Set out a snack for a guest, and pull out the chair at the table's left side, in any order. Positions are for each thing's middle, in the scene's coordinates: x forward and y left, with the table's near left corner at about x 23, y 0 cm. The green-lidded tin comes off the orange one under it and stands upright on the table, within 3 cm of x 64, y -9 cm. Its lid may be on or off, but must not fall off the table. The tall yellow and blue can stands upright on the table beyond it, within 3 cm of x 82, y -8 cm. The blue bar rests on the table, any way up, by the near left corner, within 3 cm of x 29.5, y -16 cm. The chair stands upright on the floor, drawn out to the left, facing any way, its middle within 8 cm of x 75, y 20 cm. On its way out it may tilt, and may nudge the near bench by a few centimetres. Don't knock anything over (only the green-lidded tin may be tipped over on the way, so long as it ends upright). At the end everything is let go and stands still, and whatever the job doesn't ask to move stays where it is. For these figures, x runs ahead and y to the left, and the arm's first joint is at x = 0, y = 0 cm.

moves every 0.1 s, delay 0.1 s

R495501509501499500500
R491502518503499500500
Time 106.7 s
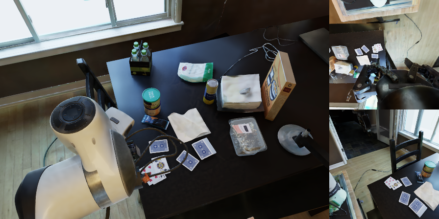C555 R466667312500599516403504478088e515607192

R482503534505498500500
R476504547506497500500
R470504560507497499500
R466504570508496498500
R464504577509496498500
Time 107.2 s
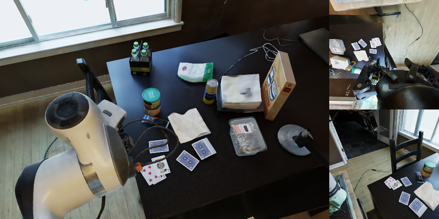C555 R459668323498597524403504475088e512602199

R463504581509497498500
R462504582509497498500
R461504583509497499500
R460504583510497499500
R460505583510497499500
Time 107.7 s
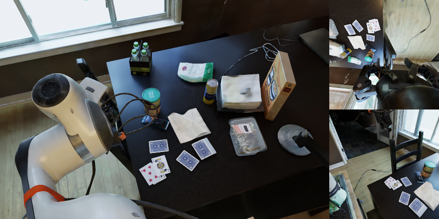C555 R447670349498594535405509470088e503593220

R461509579510497499500
R462512576509497500500
R465517569507498501500
R469520563504499501500
R471524558
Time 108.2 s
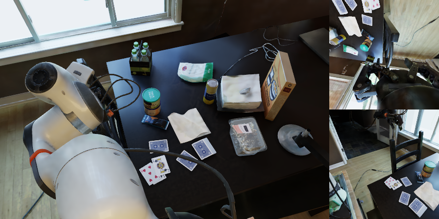C555 R435675373498589545407514467088e495591244

R473526555
R473529553
R474531551
R475533550
R475533549
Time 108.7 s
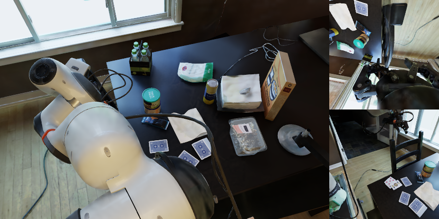C555 R427687389498589545407515467088e491595265

R475532546
R475530544
R478524538502500502500
R482518533503500502500
R487509525503501501500
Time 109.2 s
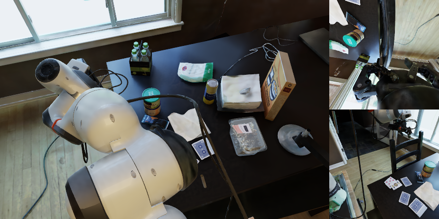C555 R421700401497590544407514466088e488602281

R491502518503501501500
R494497513
R496495510
R498495508
R499496508
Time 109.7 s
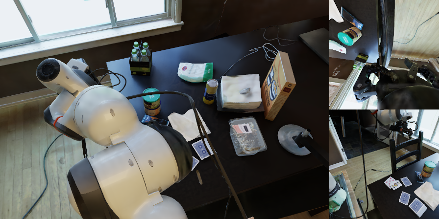C555 R418702404497589545407513467088e487605286

R498497506
R498498505
R498499505
R499499505
R499499505
R499499505
R499498505
R499498505
R499499504
R499499503
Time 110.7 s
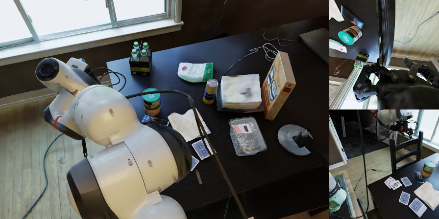C555 R418701405497589546407514467088e486606286

R499499503
R499499503
R499499503
R499499503
R498499502
R499500502
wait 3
R503509502
R506518503
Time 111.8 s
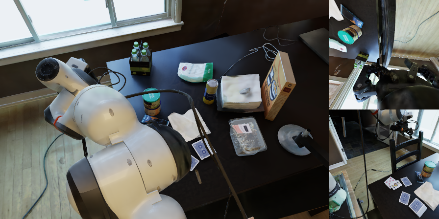C555 R418701406497588547406514467088e486606286

R508527504
R510532504
R508530501
R507525499
R505521497
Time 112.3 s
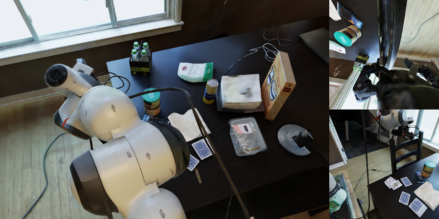C555 R421710409497588547406514468088e486609290

R504519496
R503513495
R503507495
R502502495500500500460
R503499495500500500460
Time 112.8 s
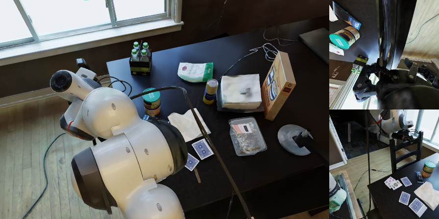C555 R421716409497588547407514467087e485611292

R503499495500500500460
R503499495500500500460
R503499495500500500460
R503499495500500500460
R503499495499500500460
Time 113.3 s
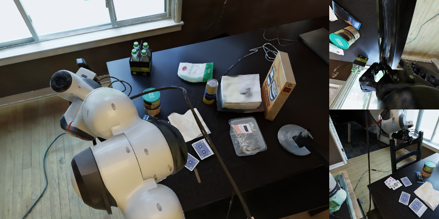C555 R421716409497588547407514467044e485611292

R503499495499500500460
R503498496500500500469
R502498496500500500477
R502498496500500500477
R502498496500500500477
R502498496
R502498496
R502498496
R502498496
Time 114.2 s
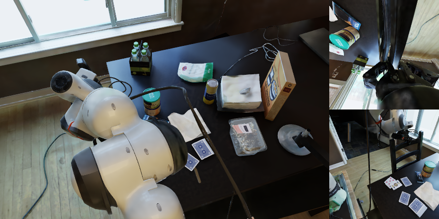C555 R421717409497588547407514467023e485611292

R502492496
R502486496
R502476496
R502467496
R502467496
R502467496
R502467497
R503467498
R503467500
R500500500500500500490
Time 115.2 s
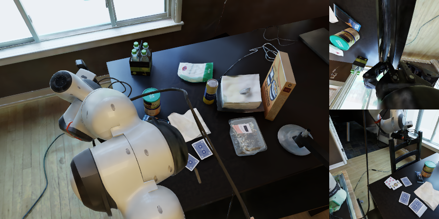C555 R421716407497589545407514466023e485610291

R500500500
R500505501
R500505501
R494505500
R489504498
R481502496
R474501493
R466500491500500501490
R458499489
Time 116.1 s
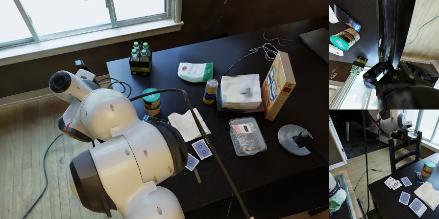C555 R421716406497589545407514466023e485610291

R451497488
R445497488500500504490
R442498489501500505490
R441500491501500505490
R441500494501500506490
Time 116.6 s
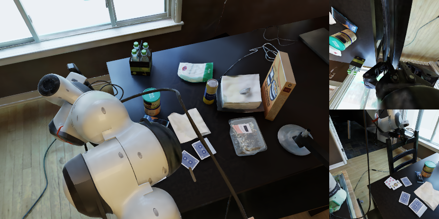C555 R414716401497590544408515465023e482610290

R441499496501501506490
R441502497501501506490
R441503498501501506490
R439505499501501507490
R438507499501501507490
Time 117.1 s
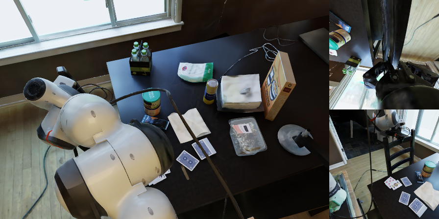C555 R404716397496590543408514464023e479611289

R437507498501501507490
R436506497501501507490
R435507496501500507490
R435506496501500507490
R435508496500500507490
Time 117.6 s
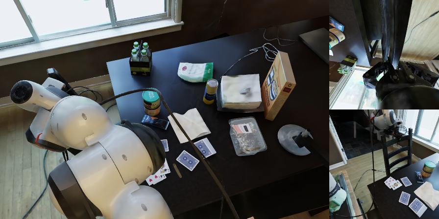C555 R394716394495590544408512464023e475613290

R434506496500500507490e474526512
R428508495500500508490
R425507493500500508490
R425510492500500508490
R428510492500500508490
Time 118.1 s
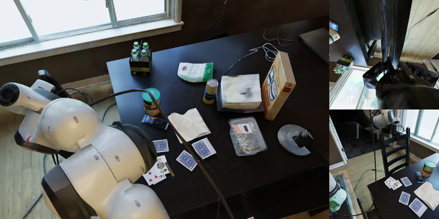C555 R385716392494590543407512464023e471615290

R432511493500500508490
R434511493500500508490e473531511
R429509494500500509490
R425506492500500509490
R426505491500500509490
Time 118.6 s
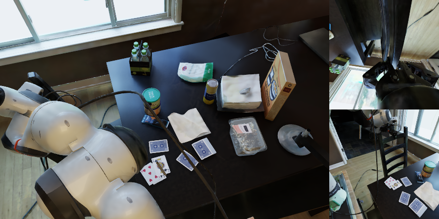C555 R376716389493590543408511463024e467618290

R423506490499500510490e468536510
R424507491499500510490e468536510
R429505492500500510490
R433504492500499510490
R430502494500500510490e471535508
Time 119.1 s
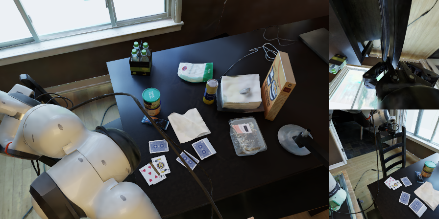C555 R369715386493590543408510463024e463620290

R422502492500500510490
R428502492500499510490
R430504492500499510490e471536507
R427503493500500511490e469540507
R429502494500500511490e470539507
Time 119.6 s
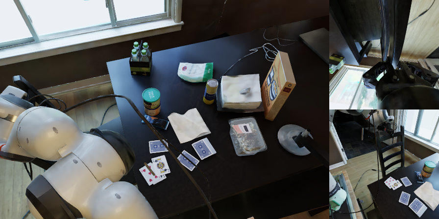C555 R363715384492590543408510462024e460623290

R429502495500500511490e470539507
R424501492500500511490
R421500491500500511490e466544505
R422499492500500511490e466544506
R426502493500499512490
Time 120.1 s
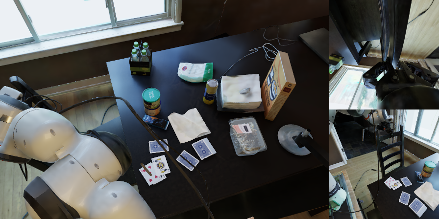C555 R358715383492590542408510463024e458625290

R426504492500499512490e469544505
R426502493500500512490e469544505
R422501491500499512490
R424498490500499512490
R430498493500499511490e470544503
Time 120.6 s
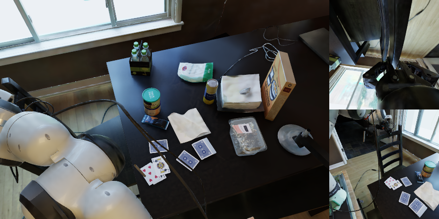C555 R352715381491590542408509463024e454629290

R424498491500499512490e466550502
R427497491500499512490
R433497492500499511490
R443500495500499510490
R454500500500500509490
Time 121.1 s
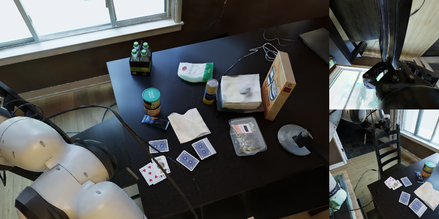C555 R341715378488590542408506462025e449634290

R459499502500500509490
R462499502500500508490
R462499501501500508490
R460497500501500508490
R459497499501500508490
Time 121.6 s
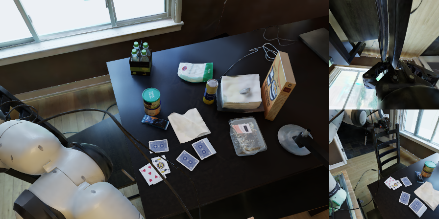C555 R337715377487590541408504462026e447638290

R459496498501499508490
R462496498501499508490
R465498499501499508490
R468498499501499508490
R469495500501499508490
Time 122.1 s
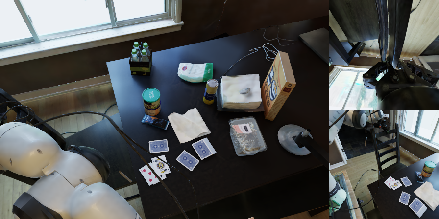C555 R334715377487590541407504462026e445641289

R500500500500500500490
hold
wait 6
R500500500500500500540
R500500500500500500540
R500500500500500500540
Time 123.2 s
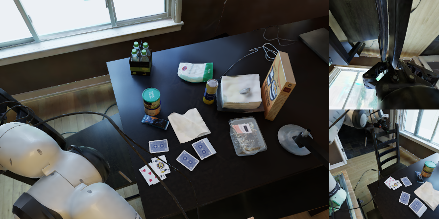C555 R333713377487590542407504462029e445641289

R502508500500500499540
R505522501499500497540
R506527501498500497537
R505524501499500497529
R504522502499500498520
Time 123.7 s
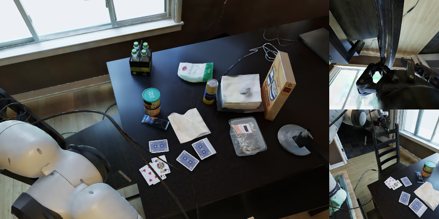C555 R333709376485589542408503462071e445639289

R503521502499500498512
R503520502
R503520502
R503520501
R502520501
R502520501
R502520501
R502520501
R502520501
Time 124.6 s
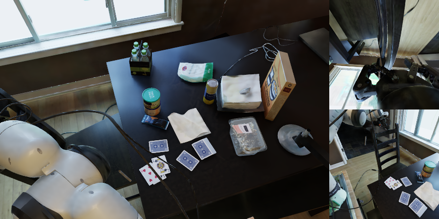C555 R333710376485590542407503462087e445639289

R501508502
R499493502
R497470502
R495452501
R510443504
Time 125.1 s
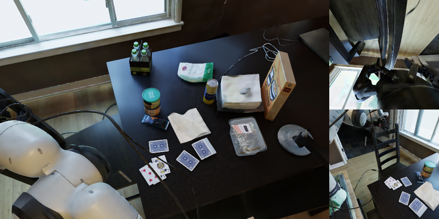C555 R333709377487590541407504462087e446639289

R526441507499500500500
R549459512
R568478516497501499500
R581495516497501498500
R584503515
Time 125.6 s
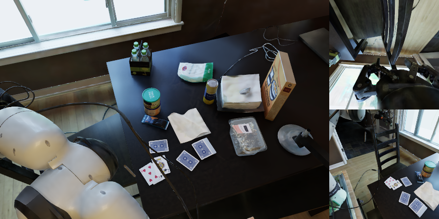C555 R345692383487590541407503464087e453629289

R584505512
R583504509498499501500
R583502507
R582500507
R581500508499499501500
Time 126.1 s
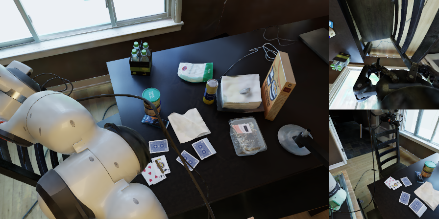C555 R375695392489591539406503466087e470614289

R580499509
R578499510499500502500
R577499512
R576498513
R575498514500499502500
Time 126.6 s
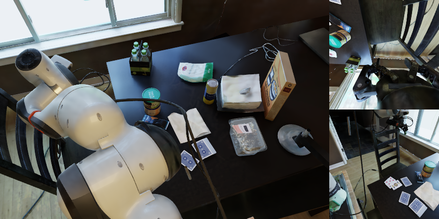C555 R405696399489593536406502467087e483606285

R574498515
R572497516500500502500
R572498517
R571498518
R572499519501501502500
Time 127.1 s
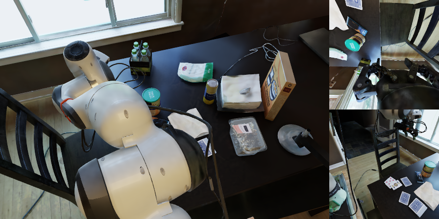C555 R435698405490593534405501468087e492602282

R572500519501502502500
R572501520501504502500
R573502521502505501500
R573503521502505501500
R572504522502505501500
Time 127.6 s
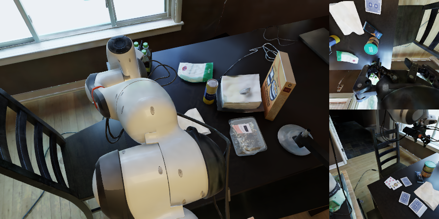C555 R464700412491594532404500473087e500602283

R572505524502506501500
R572507526502506501500
R572509528501506501500
R572509531501506501500e514515522
R572509534501505501500e515518525
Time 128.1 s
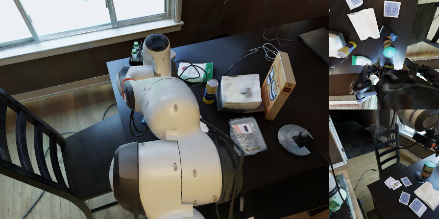C555 R493703416494595532402500482087e506603284

R572509535501505501500
R572509535501505501500
R573509534500506501500
R574509533499506501500
R574509534499506501500
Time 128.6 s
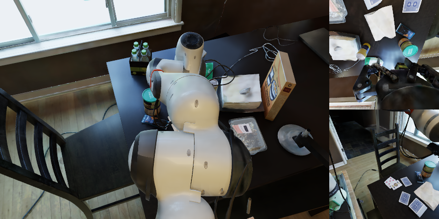C555 R521707423497595532400500491087e513608291

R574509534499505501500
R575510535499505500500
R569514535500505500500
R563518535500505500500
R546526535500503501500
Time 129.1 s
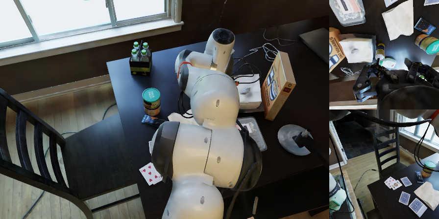C555 R549710430500595530400500500087e521617299

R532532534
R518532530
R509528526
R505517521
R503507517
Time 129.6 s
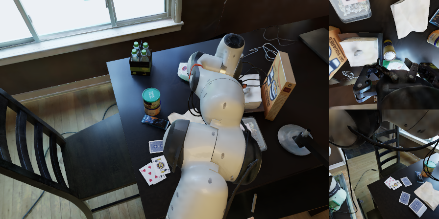C555 R559722436500596529400499503087e526629306

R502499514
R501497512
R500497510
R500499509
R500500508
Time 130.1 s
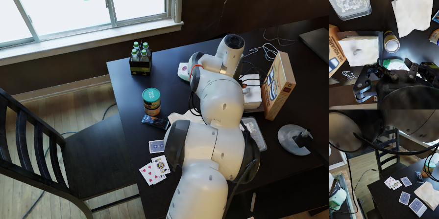C555 R560722438500595530400499503087e527632308

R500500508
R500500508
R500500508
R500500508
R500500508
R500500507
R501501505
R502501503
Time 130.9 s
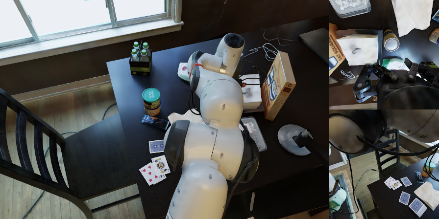C555 R559722440499595530400499502087e527633308

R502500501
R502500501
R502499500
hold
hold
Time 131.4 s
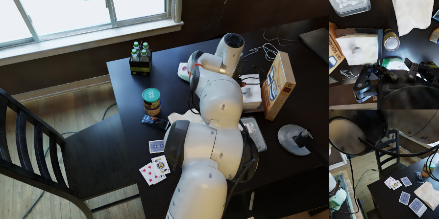C555 R559722440499595531400499502087e527633309

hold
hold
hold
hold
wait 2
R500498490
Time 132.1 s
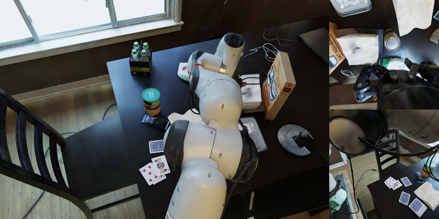C555 R560722440500595530400499502087e527633309

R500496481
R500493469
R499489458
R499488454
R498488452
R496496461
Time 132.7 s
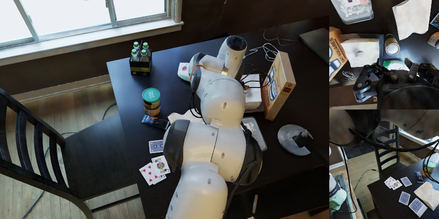C555 R561721433500596529400499502087e526627305

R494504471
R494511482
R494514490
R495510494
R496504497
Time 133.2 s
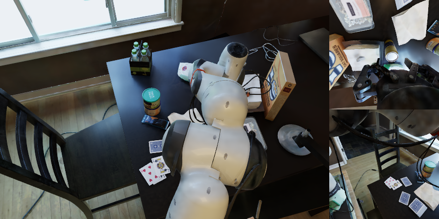C555 R561724426500596528400499502087e526622301

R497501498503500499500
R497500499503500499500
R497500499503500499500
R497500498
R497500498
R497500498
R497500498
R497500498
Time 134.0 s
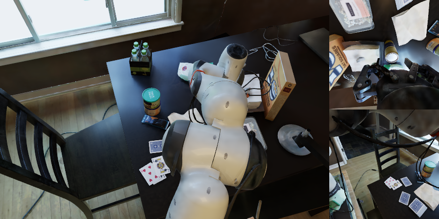C555 R561724426500596529400499502087e526622301

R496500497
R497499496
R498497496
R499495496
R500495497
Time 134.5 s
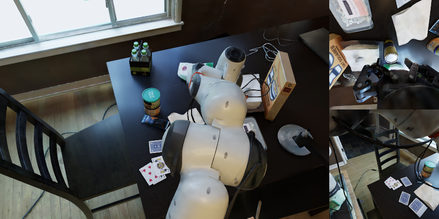C555 R560726426500595530400500502087e526622301

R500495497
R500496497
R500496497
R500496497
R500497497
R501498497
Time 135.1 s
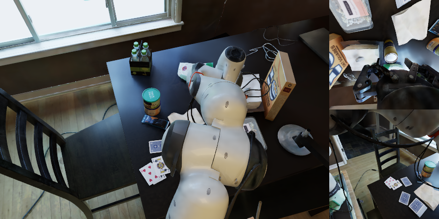C555 R560725426500595531400500502087e526621301

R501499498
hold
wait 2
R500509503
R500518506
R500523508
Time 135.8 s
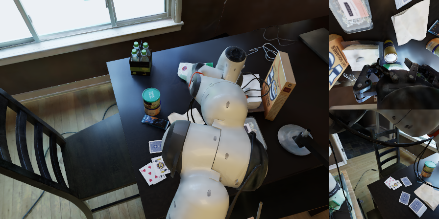C555 R559725426500595530400500502087e526621300

R501526510
R501527512
R502525514
R502524515
R503522517
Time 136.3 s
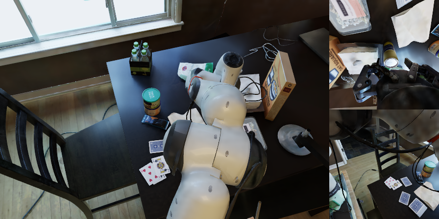C555 R559732425500595530400500501087e526624302

R503522518
R503522519
R502518518
R502513516
R502509514501500500460
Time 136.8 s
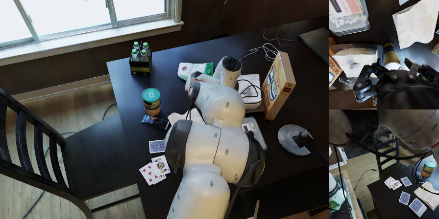C555 R559738427500595530400499501087e527627305

R502506513501500500460
R502505512501500500460
R502506512500500500460
R502506511500501500460
R502507511500501500460
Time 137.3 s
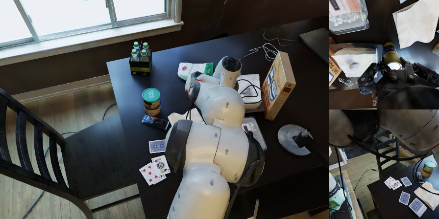C555 R559738428500595530400499501058e528628305

R502507511500501500460
R502507511500501500460
R502507511
R502507511
R502507510
R501507508
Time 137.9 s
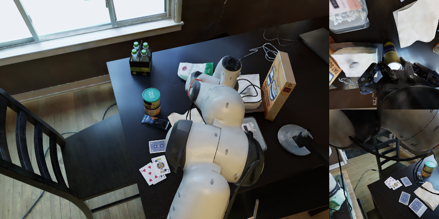C555 R559738429500595531400499501058e528629305

R501495506
R501483504
R501465503
R500447503
R500449502
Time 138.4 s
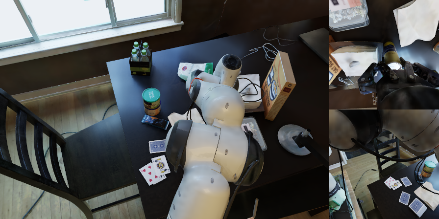C555 R559736430499595531400499501058e528629306

R500457500
R499469497
R499479496
R499483495
R499483496
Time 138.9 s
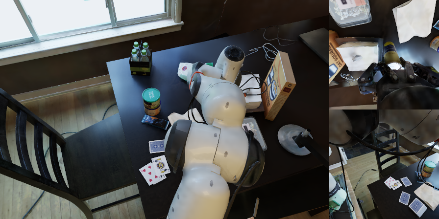C555 R560729432499595531400499501057e527627305

R499483496
R499483496
R499471496500499499490
R499459496500498499490
R498438496500495499490
R497420496499492500490
R497430495499492500490
R486429496500490500490
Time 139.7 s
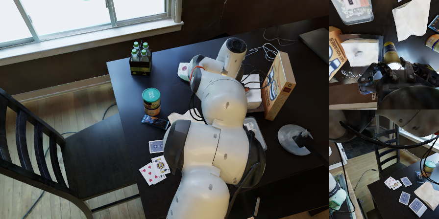C555 R559718432499595531400500498057e526624303

R474431496500488500490
R461445498500488500490
R453456499500488500490
R450468499500489500490
R463477497499492499490
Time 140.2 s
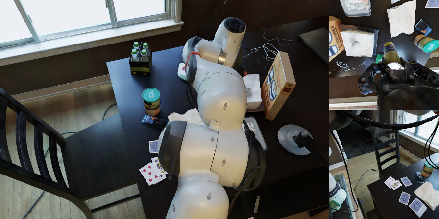C555 R549702434495595531401499487057e523619299

R464482496499493499490
R464483495500493499490
R458483496500492499490
R466483494500494499490
R463483494500494498490
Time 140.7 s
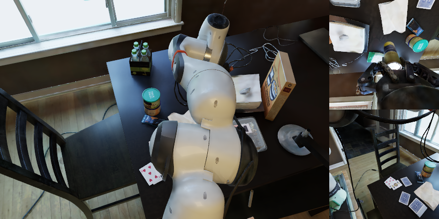C555 R533701436491595530402498478057e520618300

R462483494500494498490
R457483495500493498490
R465482494500495499490
R464482495500495499490
R463482495500496499490
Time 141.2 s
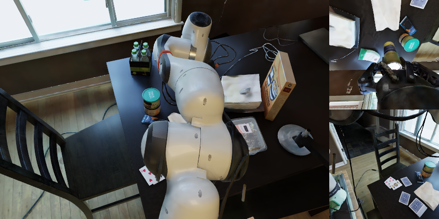C555 R518701438489595529405498470057e515618301

R458483496500495499490
R466483495500496499490
R464483497500496499490
R463484498500496499490
R458484499500496499490
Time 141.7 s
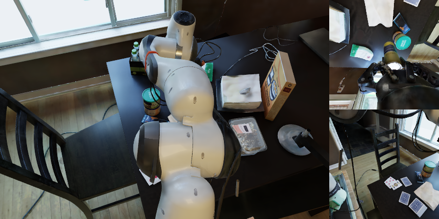C555 R504700438487595528407499464057e512618302

R466484500500497499490
R464484501500496499490
R463484503500496499490
R458485505500495499490
R467485506500496500490
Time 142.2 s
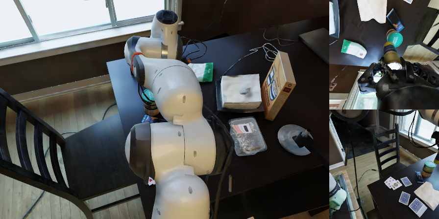C555 R489700438486595527409499458057e507619303

R464486507500496500490
R463486508500496500490
R458486508501495499490
R465486507501497500490
R464491507501496500490
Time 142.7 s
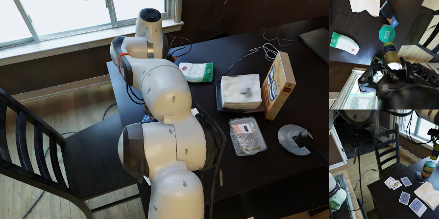C555 R475700440485595526413499451057e503622305

R463496507500495500490
R460499508500494500490
R469497507500495500490
R473505508501496500490
R477513507
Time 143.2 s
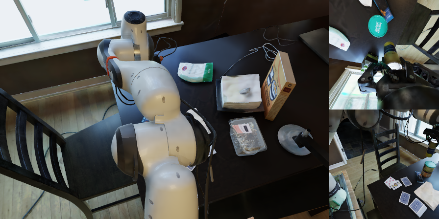C555 R461704441482595525416499446057e499627309

R480515507
R484522508
R488526509
R492523510503501500490
R496525509503501500490
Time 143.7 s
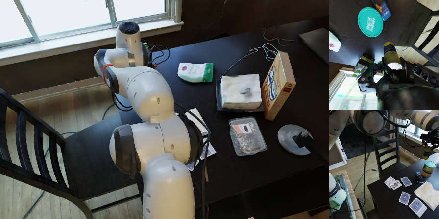C555 R455717441482596522418498443057e496633312

R498525508503501500490
R498522508504501499490
R499520507504501499490
R499508506504501499490
R499505505503501499490
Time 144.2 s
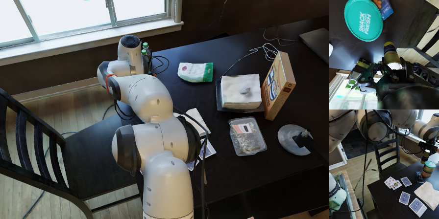C555 R454732442482596522418497443057e496639315

R500501505503501499490
R500501505503501499490
R500497506503501499490
R500497506503501499490
R500496506503501499490
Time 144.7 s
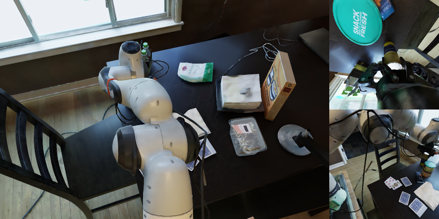C555 R454737442481596522418497444058e496642316

R500499506503501499490
R500499506503501499490
R501502505503501499490
R501505505503501499490
R501508505503501499490
R501508504503501499530
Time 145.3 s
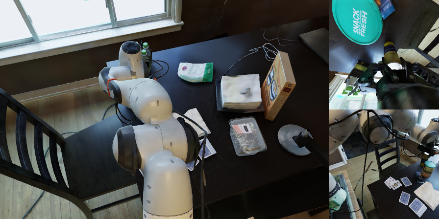C555 R454737442481595523417497444057e496642316

R501507503502501499530
R501507502502501498530
R501504502502501498524
R501498503502501498515
R501494503502501499507
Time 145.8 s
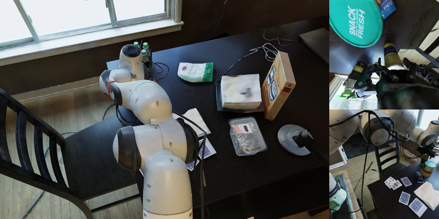C555 R454741442481595523417498444085e496644317

R501493504
R501493504
R501493504
R501493504
R501493504
R501493503
R501494501
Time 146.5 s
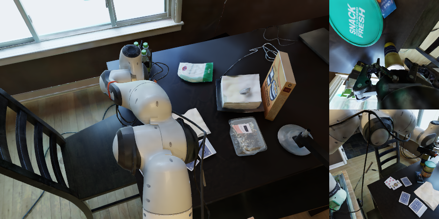C555 R454740443482595524417498444088e495644317

R501495500
R501496499
R501497498
R501497498
R501497498
R501497498
R501497498
R501497498
R501497498
R501497498
R501498498
R501499497
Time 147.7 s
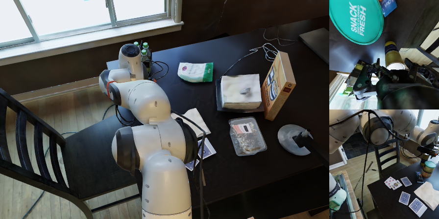C555 R454739444482595526417499444088e495643317

R501500497
R501501497
R501501496
R500501496
R500501496
R500501496
R501501496
R501501497
R501501497
R501501497
R501501497
R500501497
R500501497
R500500497
R500500497
R500500498
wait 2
R502490496
R504481493
R507465489
R510453484
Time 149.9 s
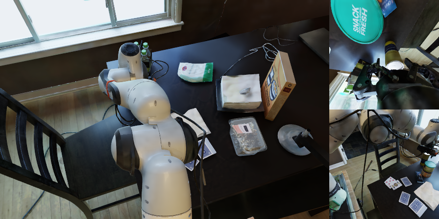C555 R454737443483595526417500444088e495641316

R518443476
R524438468
R536449456496492501500
R546461448496485501500
R555477442496479500500
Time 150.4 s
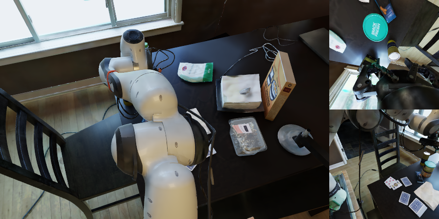C555 R462717439484595528417502444088e500626308

R560488440496476500500
R559493439496475500500
R556493440497475501500
R554491442498475501500
R553489444498475501500
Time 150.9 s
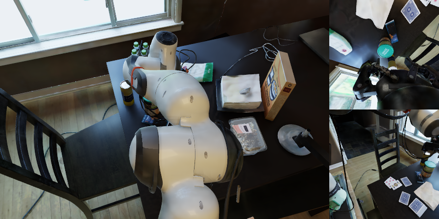C555 R488713421480596520433502426088e512612295

R552489446498475501500
R551489448499474501500
R542500456499475502500
R533510463500475502500
R511530479500481503500
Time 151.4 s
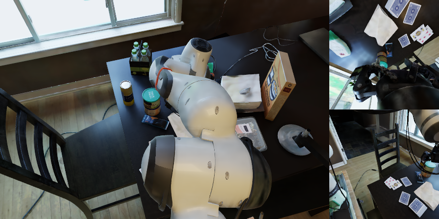C555 R511712403478597511455500411088e518605285

R492545492501487504500
R476553507501491504500
R469558519503494504500
R470554524503495503500
R474548526503496502500
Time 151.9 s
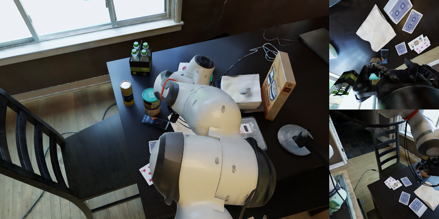C555 R510729397476597507465498406088e521607288

R480541525503497502500
R484535525503498501500
R486532526503499502500
R486532526503500501500
R485533526
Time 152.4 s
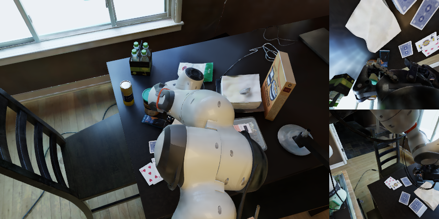C555 R504744399475597507468498405088e523615296

R485534525
R485531525
R487528524
R491519523
R494511521
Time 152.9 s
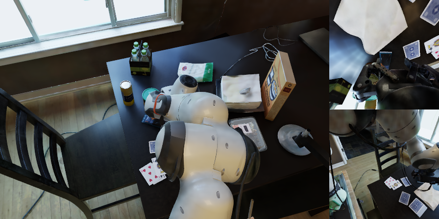C555 R500754401475597507467498406088e523621301

R496505520
R496502519
R496501518
R495502517
R495503516
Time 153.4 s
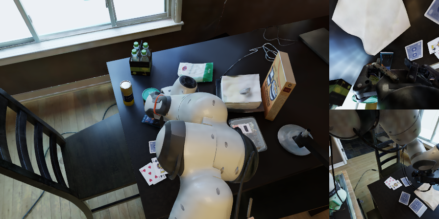C555 R500756402475597507467499406088e523622303

R495503514
R496503511
R498502508
R498501506
R499500506
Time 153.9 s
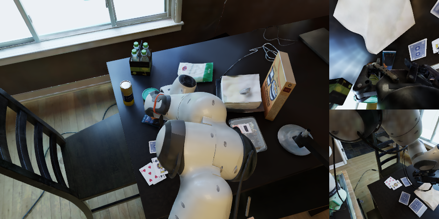C555 R499756404475596508467499405088e523624304

R498500505
R498500505
R498501505
R498501505
R498501505
R498500505
R498500505
R498500504
R498500504
R498500503
R498500503
R498500503
R498500503
R496504505501500503500
R493509506501501504500
R491512507502501505500
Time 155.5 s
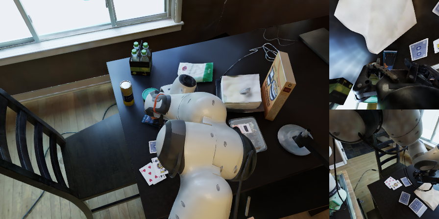C555 R499757405474596509467500405088e523625305

R490513507502501506500
R492509506501501506500
R494507505501501505500
R496506504501501504500
R496504504501501503500
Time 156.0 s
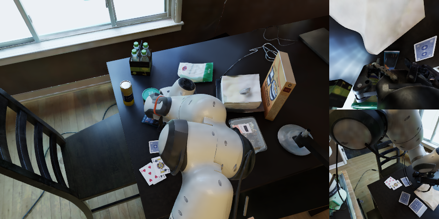C555 R497761407472595510466500406088e524629307

R495504503501500503500
R495505503501500503500
R495504503
R496503502
R496501502
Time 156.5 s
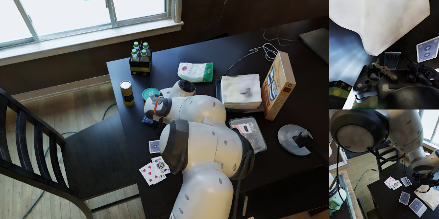C555 R496764407471595510466500406088e524630308

R497499502
R497498502
R497498502
R497498501
R497498501
hold
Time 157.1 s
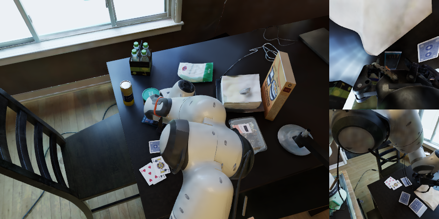C555 R496764408471595510465500406088e524631308

hold
hold
hold
R500500500500499501460
R501500500500499501460
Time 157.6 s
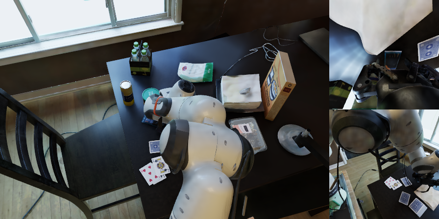C555 R495764408470595511465500406086e524631308

R501500500500499501460
R501500499500499501460
R500500499500500501460
R500500499500500500460
R500500499500500500460
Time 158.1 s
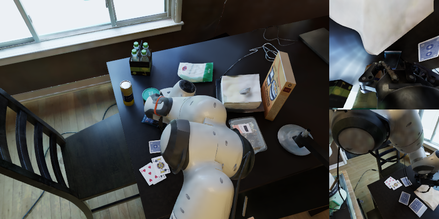C555 R495764408469595511466500406051e525631308

R500500499500500500460
R500500499500500500460
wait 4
R505490495
R510479492
R518464486
R525450480
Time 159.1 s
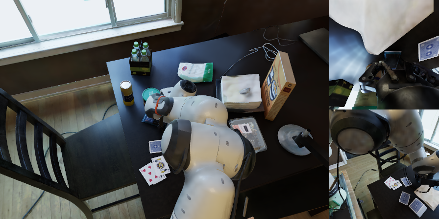C555 R496762408469594512465500406051e526630307

R522456479
R515467479498499498490
R507481481497498498490
R501490484497498499490
R499494485496498499490
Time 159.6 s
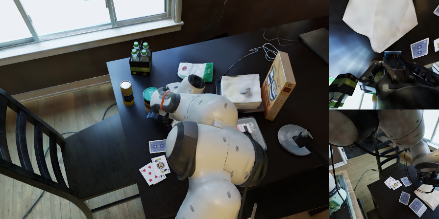C555 R502752407469594514465502406051e528623302

R500495486497499499490
R501494487497499499490
R501494488497499499490
R501493488497499499490
R501493488497499499490
R501493488497499499490
R501493488497499499490
R501493488497499499490
R502493489
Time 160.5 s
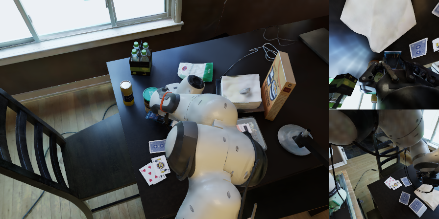C555 R502752406469594513465501406051e528623301

R502494492
R503497495
R502499497
R502501497
R502501498
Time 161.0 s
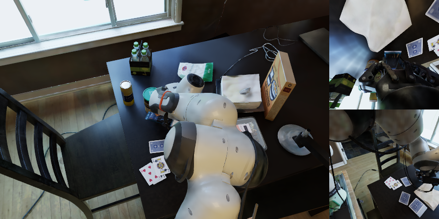C555 R501750404469594511466500406051e527621300

R503501498
R503501499
R503501499
R502500499
R502500499
R502500499
R505495489
R507490479
R510486466
R512482458
R512481455
R512486452
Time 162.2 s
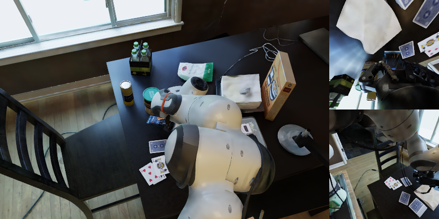C555 R504747395468594509466498406051e527616295

R512491451
R512495451
R510498465503500498490
R510498465503501498490
R511498465503501498490
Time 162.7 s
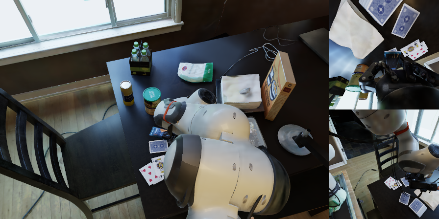C555 R508745377468594508466496406051e527606284

R512497461504501498490
R511497470504500498490
R512497469504500498490
R512496467503500498490
R513497463503500497490
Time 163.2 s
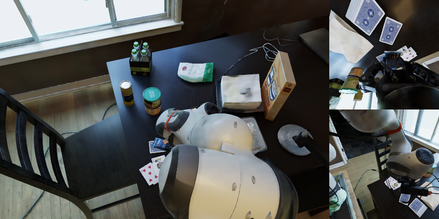C555 R511746363467594508465496406051e525601276

R512496472503500497490
R513496471503500496490
R513496469504500497490
R514496464504500497490
R513496473503500496490
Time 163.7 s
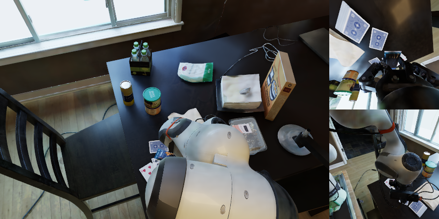C555 R514746349466594509464496407051e520597269

R514497471502500496490
R513496469502499496490
R513497463502499497490
R511496473502499497490
R511501472
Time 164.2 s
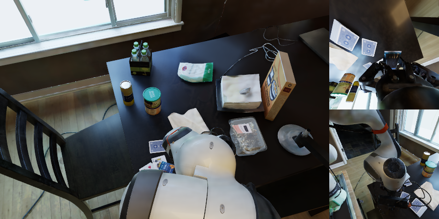C555 R518747334468594511463498407051e511593263

R510507473
R507506481
R507513486
R508517493
R507515500
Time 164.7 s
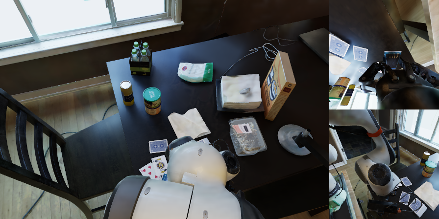C555 R520750323469595510463498407051e508593261

R505519504
R504521508
R503522510
R502519510
R501518512
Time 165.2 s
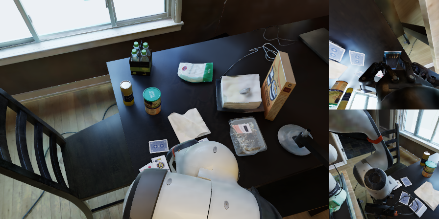C555 R521755319471595510464498407051e514594263

R502516514
R502515516
R502514517
R502514517
R502514517
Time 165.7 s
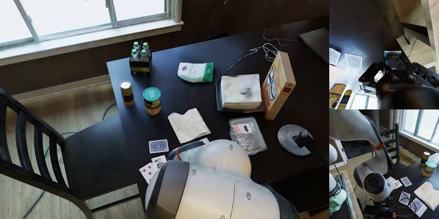C555 R521760318470595510463498407051e521596266

R502512517502499501537
R502509517502499501537e517510514
R502507517502499500537e513508512
R502505517503498500530
R501504517503499500521
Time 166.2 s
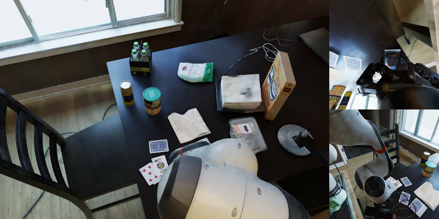C555 R521762319469595510463498407071e524598268

R501504516502499500513
R501504516502499500505
R501504516
R501504516
R502504515
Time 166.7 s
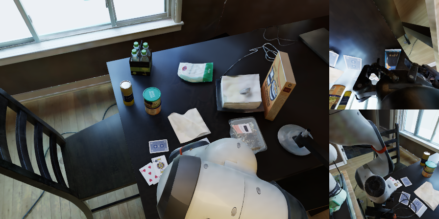C555 R521762319469595510464498407088e524598268

R502504515
R501504513
R501504511
R501504509
R502504509
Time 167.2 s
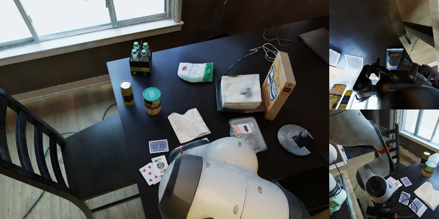C555 R521762320469594510464498407088e525598269

R502504509
R502504509
R502504509
R502503509
R501503508
R501503505
R501502503
R501501503
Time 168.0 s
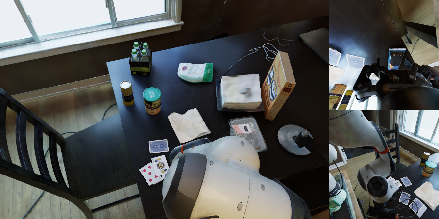C555 R521763322469594511464499407088e526599270

R501501503
R501501503
R501501502
R501501502
R501501502
R501500502
R501500502
R501500502
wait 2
R501490501
R500480501
R500463501
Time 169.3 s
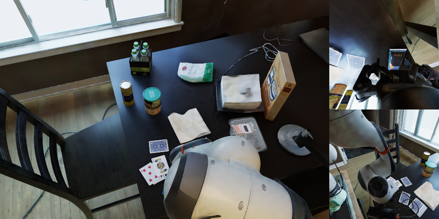C555 R522762323469594511464500407088e525599269

R499447500
R498438503
R497435505499503498500
R495445505496511496500
R493456506493518494500
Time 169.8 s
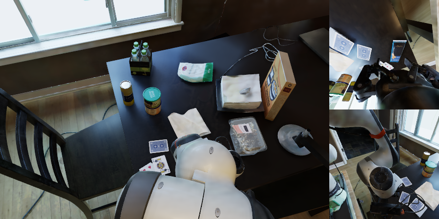C555 R522747328467594513465501406088e509593261

R490466509491524494500
R487473511491526494500
R486477516491527495500
R486479520491528495500
R487480523491528495500
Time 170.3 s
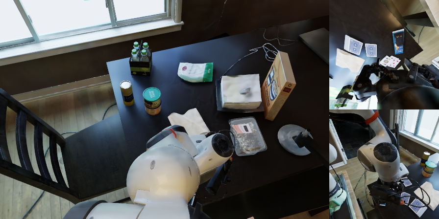C555 R518736335477596514441498419088e492592253

R489482524491529495500
R491483524491529495500e484503502
R493483524490529495500e487503505
R493484525490529495500
R491485525490530495500
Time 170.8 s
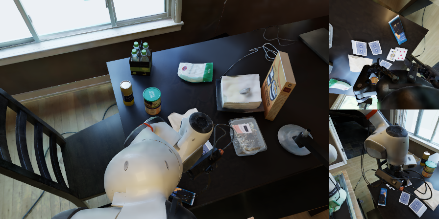C555 R513730346488599512418497443088e487593253

R490486525490530496500
R490488525490530496500
R490490525490530496500
R489491525490530496500
R487492530496523499500e510503521
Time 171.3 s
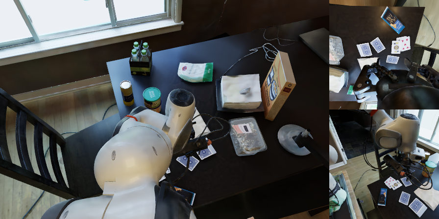C555 R510724358498600506404500473088e485594258

R485493534502516501500e510502517
R480495544509510503500
R476498553515507503500
R472501561519505504500
R470504564521504504500
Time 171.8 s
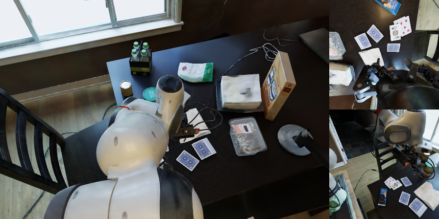C555 R502720376498598518401500488088e486596265

R473508566522503502500
R477512567521502500500
R480517563519502499500
R482521559517502499500
R487526551512502499500e469537544
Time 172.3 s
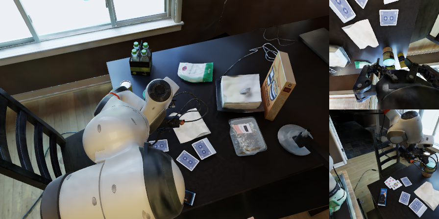C555 R490716401493587548401498490088e480601274

R491529545508501499500e468539541
R495533540504501499500
R495537537
R496538530
R497538525e472539527
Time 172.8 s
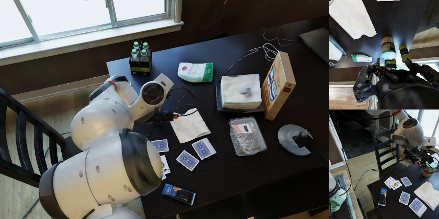C555 R487720416495581559400500491088e472610285

R498533516e477531520
R498527509
R498522504
R497519500
R497517498497499501500
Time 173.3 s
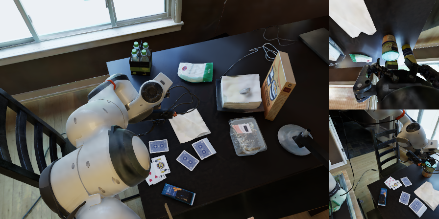C555 R487725421496581559400501491088e467617290

R497517497497499501500
R497518497497499502500
R497519496497499502500
R497519496497499502500
R497519496497500502500
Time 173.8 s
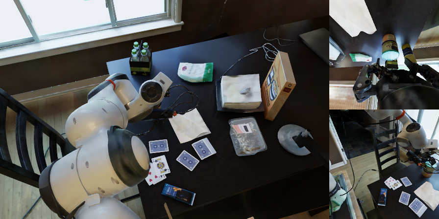C555 R487724422496580559400502491088e467617290

R497519496497500502500
R497519496497500502500
R497519496497500502500
R497519496497500502500
R497519496497499501500
R498517497497499501500
R499512499
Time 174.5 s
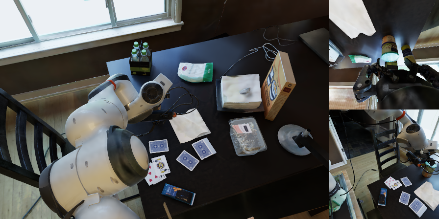C555 R486727421495581558400501491088e466618290

R498507500
R499505500
R499504500
R499504499
R499505499
R500505499
R500505499
R500505499
R500513500
R500522501
R500530503
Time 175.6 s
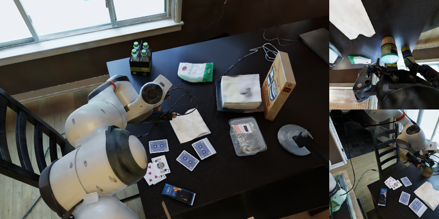C555 R486729421495582558400500490088e465620291

R501535505e483528513
R501536506e480532514
R502536508
R501531510
R500527512
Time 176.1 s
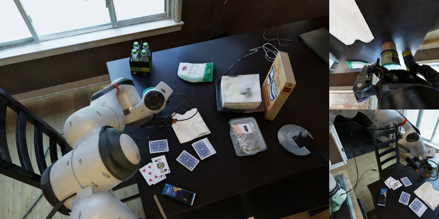C555 R486740421494582557400499490088e461627295

R500519514e484530509
R501514516e485528507
R502509517
R501507516
R500506515
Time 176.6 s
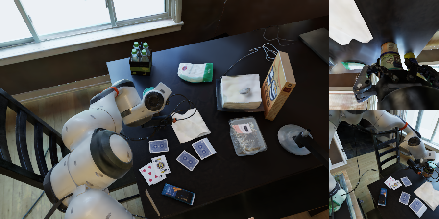C555 R486745426493582557401500488088e457635298

R500505514499503501500
R501505514499503501500e490522504
R502506514498503501500e490523505
R503506515498503500500
R502507514499503500500
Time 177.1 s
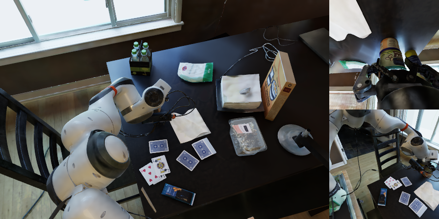C555 R485745431493581558401499488088e456640299

R502507509498503499500
R502507505498503500500
R502506502498502500460
R502506500498502501460
R502506499498502501460
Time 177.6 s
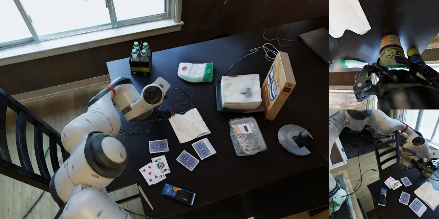C555 R485745434494581558401501489086e454644300

R503506499498502501460
R503506499498503501460
R503506499498503501490
R503506499498503501490
R503506499498502501490
R503506499498502501490
R503498499
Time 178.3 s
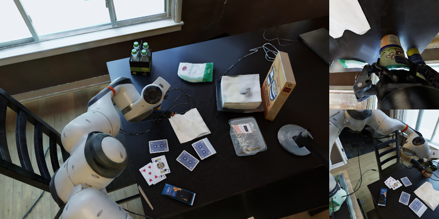C555 R485745435494581558401500489085e454644300

R503490499
R503482498e493496492
R502474498e492493490
R502478497
R502488494498503500490
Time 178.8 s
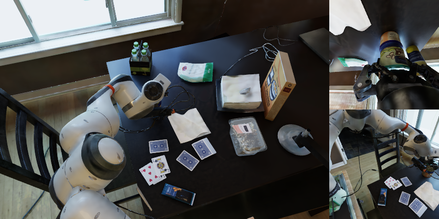C555 R484741436493581558401500488085e454644299

R504497492498503500490
R505501491497503500490
R507501492498502500490
R507500493498502500490
R506499493
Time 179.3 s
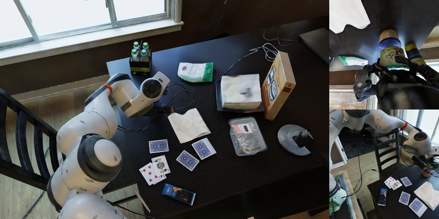C555 R484739436493581558401500489085e453643298

R506499494
R506499494
R506499494
R506499494
R506499494
R505499494
R502498495
R499498496
R498498497
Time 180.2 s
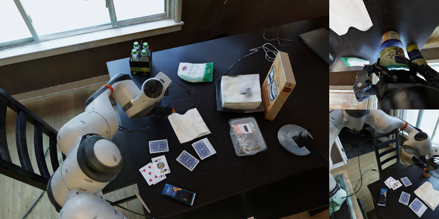C555 R486739435494582557400500490085e452643298

R498498498
R499498498
R499498498
R499498499
R499498499
R498498499
R498498499
R498498499
R499498499
R494497489
R490497479500498500490
R484496467
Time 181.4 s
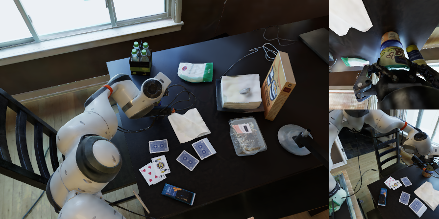C555 R485739434495582557400500490085e452642297

R480494459501496501490
R479491454502495501490
R480490452502495500490
R482489451502495500490e494465465
R482489451502495500490
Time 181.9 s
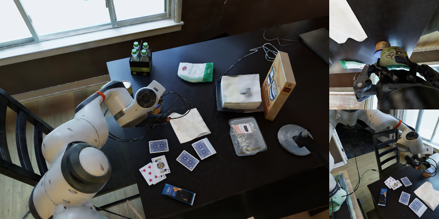C555 R478740421492583555401500487085e447636289

R482490452502495500490
R483492452503495500490
R486500460503496500490
R490507468503497500490
R496515480502498499490
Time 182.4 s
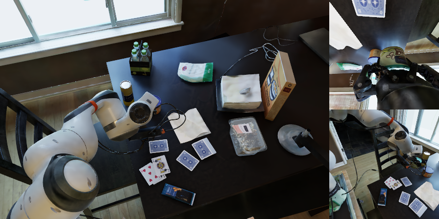C555 R471740405489583555402499482085e444629278

R501521491502498499490
R502526498502499498490e492517506
R504529503502499498490e489524509
R504532506502499498490
R504533508502498498490
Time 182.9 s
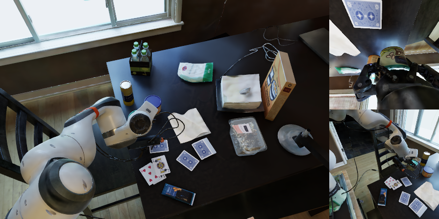C555 R470746399488583555402497482085e442631277

R502526510503498498490
R502523512503498498490
R501520512503498498490
R501519512502498498490
R501516511
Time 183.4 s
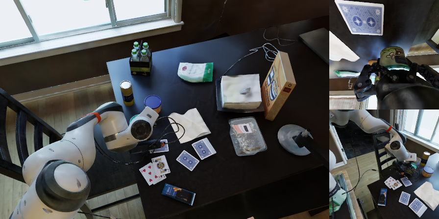C555 R470754399488583555402499481085e439637278

R501515511
R501514510
R500513510
R500514509
R500514509
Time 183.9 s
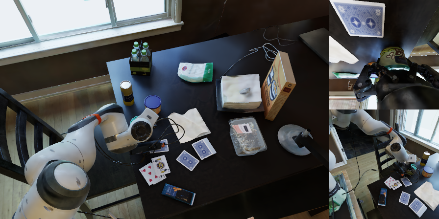C555 R470758400489583554402499481085e438641280

R500514508
R501511508e498513507
R501509508e499511506
R501507508502499500514
R501505509
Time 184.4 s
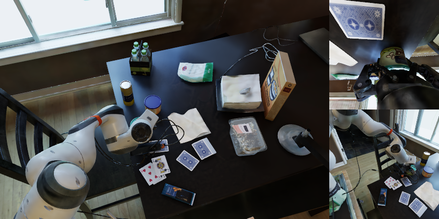C555 R470761400489583554402499481085e437643280

R501504509
R501503509
R501504508
R501505507
R502505507
R502505507
R502505507
R502505507
R502505507
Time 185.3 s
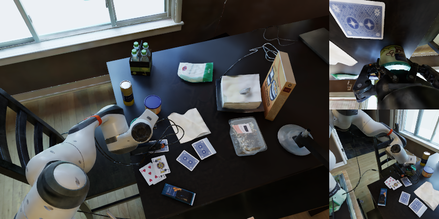C555 R470760400489583555402499481088e437643280

R502505506
R502505504
R501505502
R500505500
R500505499
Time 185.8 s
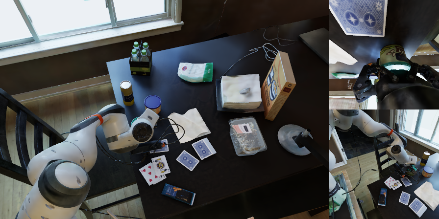C555 R471760402488582556402499481088e438644281

R500505499
R500505499
R500505499
R500505499
R500505499
R500504499
R500504499
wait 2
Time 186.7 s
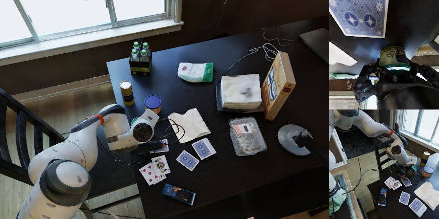C555 R471761402488582556402499480088e438644282

R501499495
R502498490499500499500
R503497485
R504496480498500499500
R505495475497500499500
R505493471496500499500
R504489471496500499500
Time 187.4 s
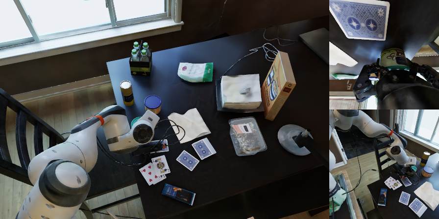C555 R471762400489583555402500480088e438644281

R504485471496500499500e500476481
R502475472495500500500
R501466474495500500500
R500449474493501501500
R499436473491502501500
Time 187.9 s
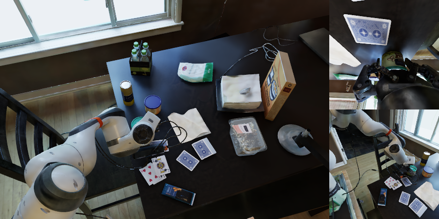C555 R474759395491585551402503478088e438639277

R499424471490503501500e524433460
R499418469489504502500e527432454
R498421466489504503500
R498430463488503503500
R498456467490503504500
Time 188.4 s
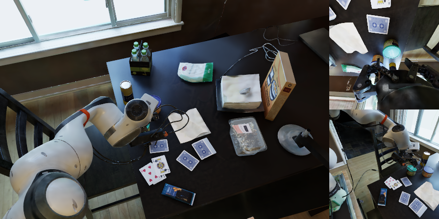C555 R475732392495590543403505478088e443624267

R498479472493503504500
R499497477494503504500
R501504480495503502500
R501503483496503502500
R500501485496503502500
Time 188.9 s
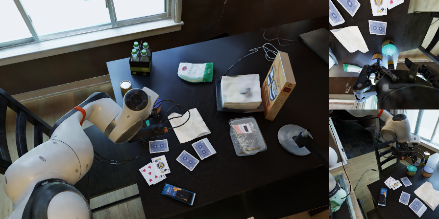C555 R474724388493592539403502478088e446617261

R499500485497503502500
R499500486497503502500
R499500486497503502500
R499500486497503502500
R499500486497503502500
R499500486497503502500
R498499487497502502500
R498498491498501502500
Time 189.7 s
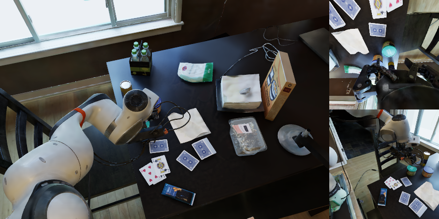C555 R475725386494592538402502479088e446616261

R499498495
R500499498
hold
hold
hold
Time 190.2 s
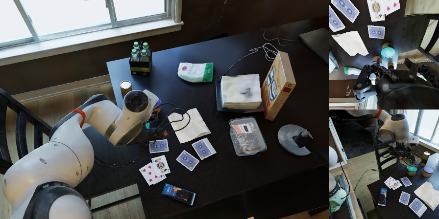C555 R474724384493593537402500480088e447615260

hold
hold
hold
hold
hold
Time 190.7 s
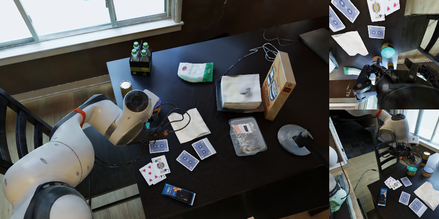C555 R474724384492593537402500480088e448614260

hold
hold
hold
hold
hold
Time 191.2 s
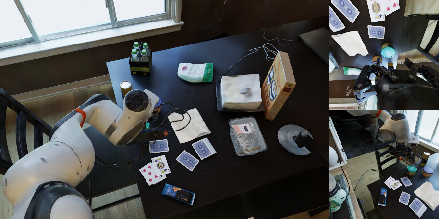C555 R474724384492593537402500480088e448614260

done
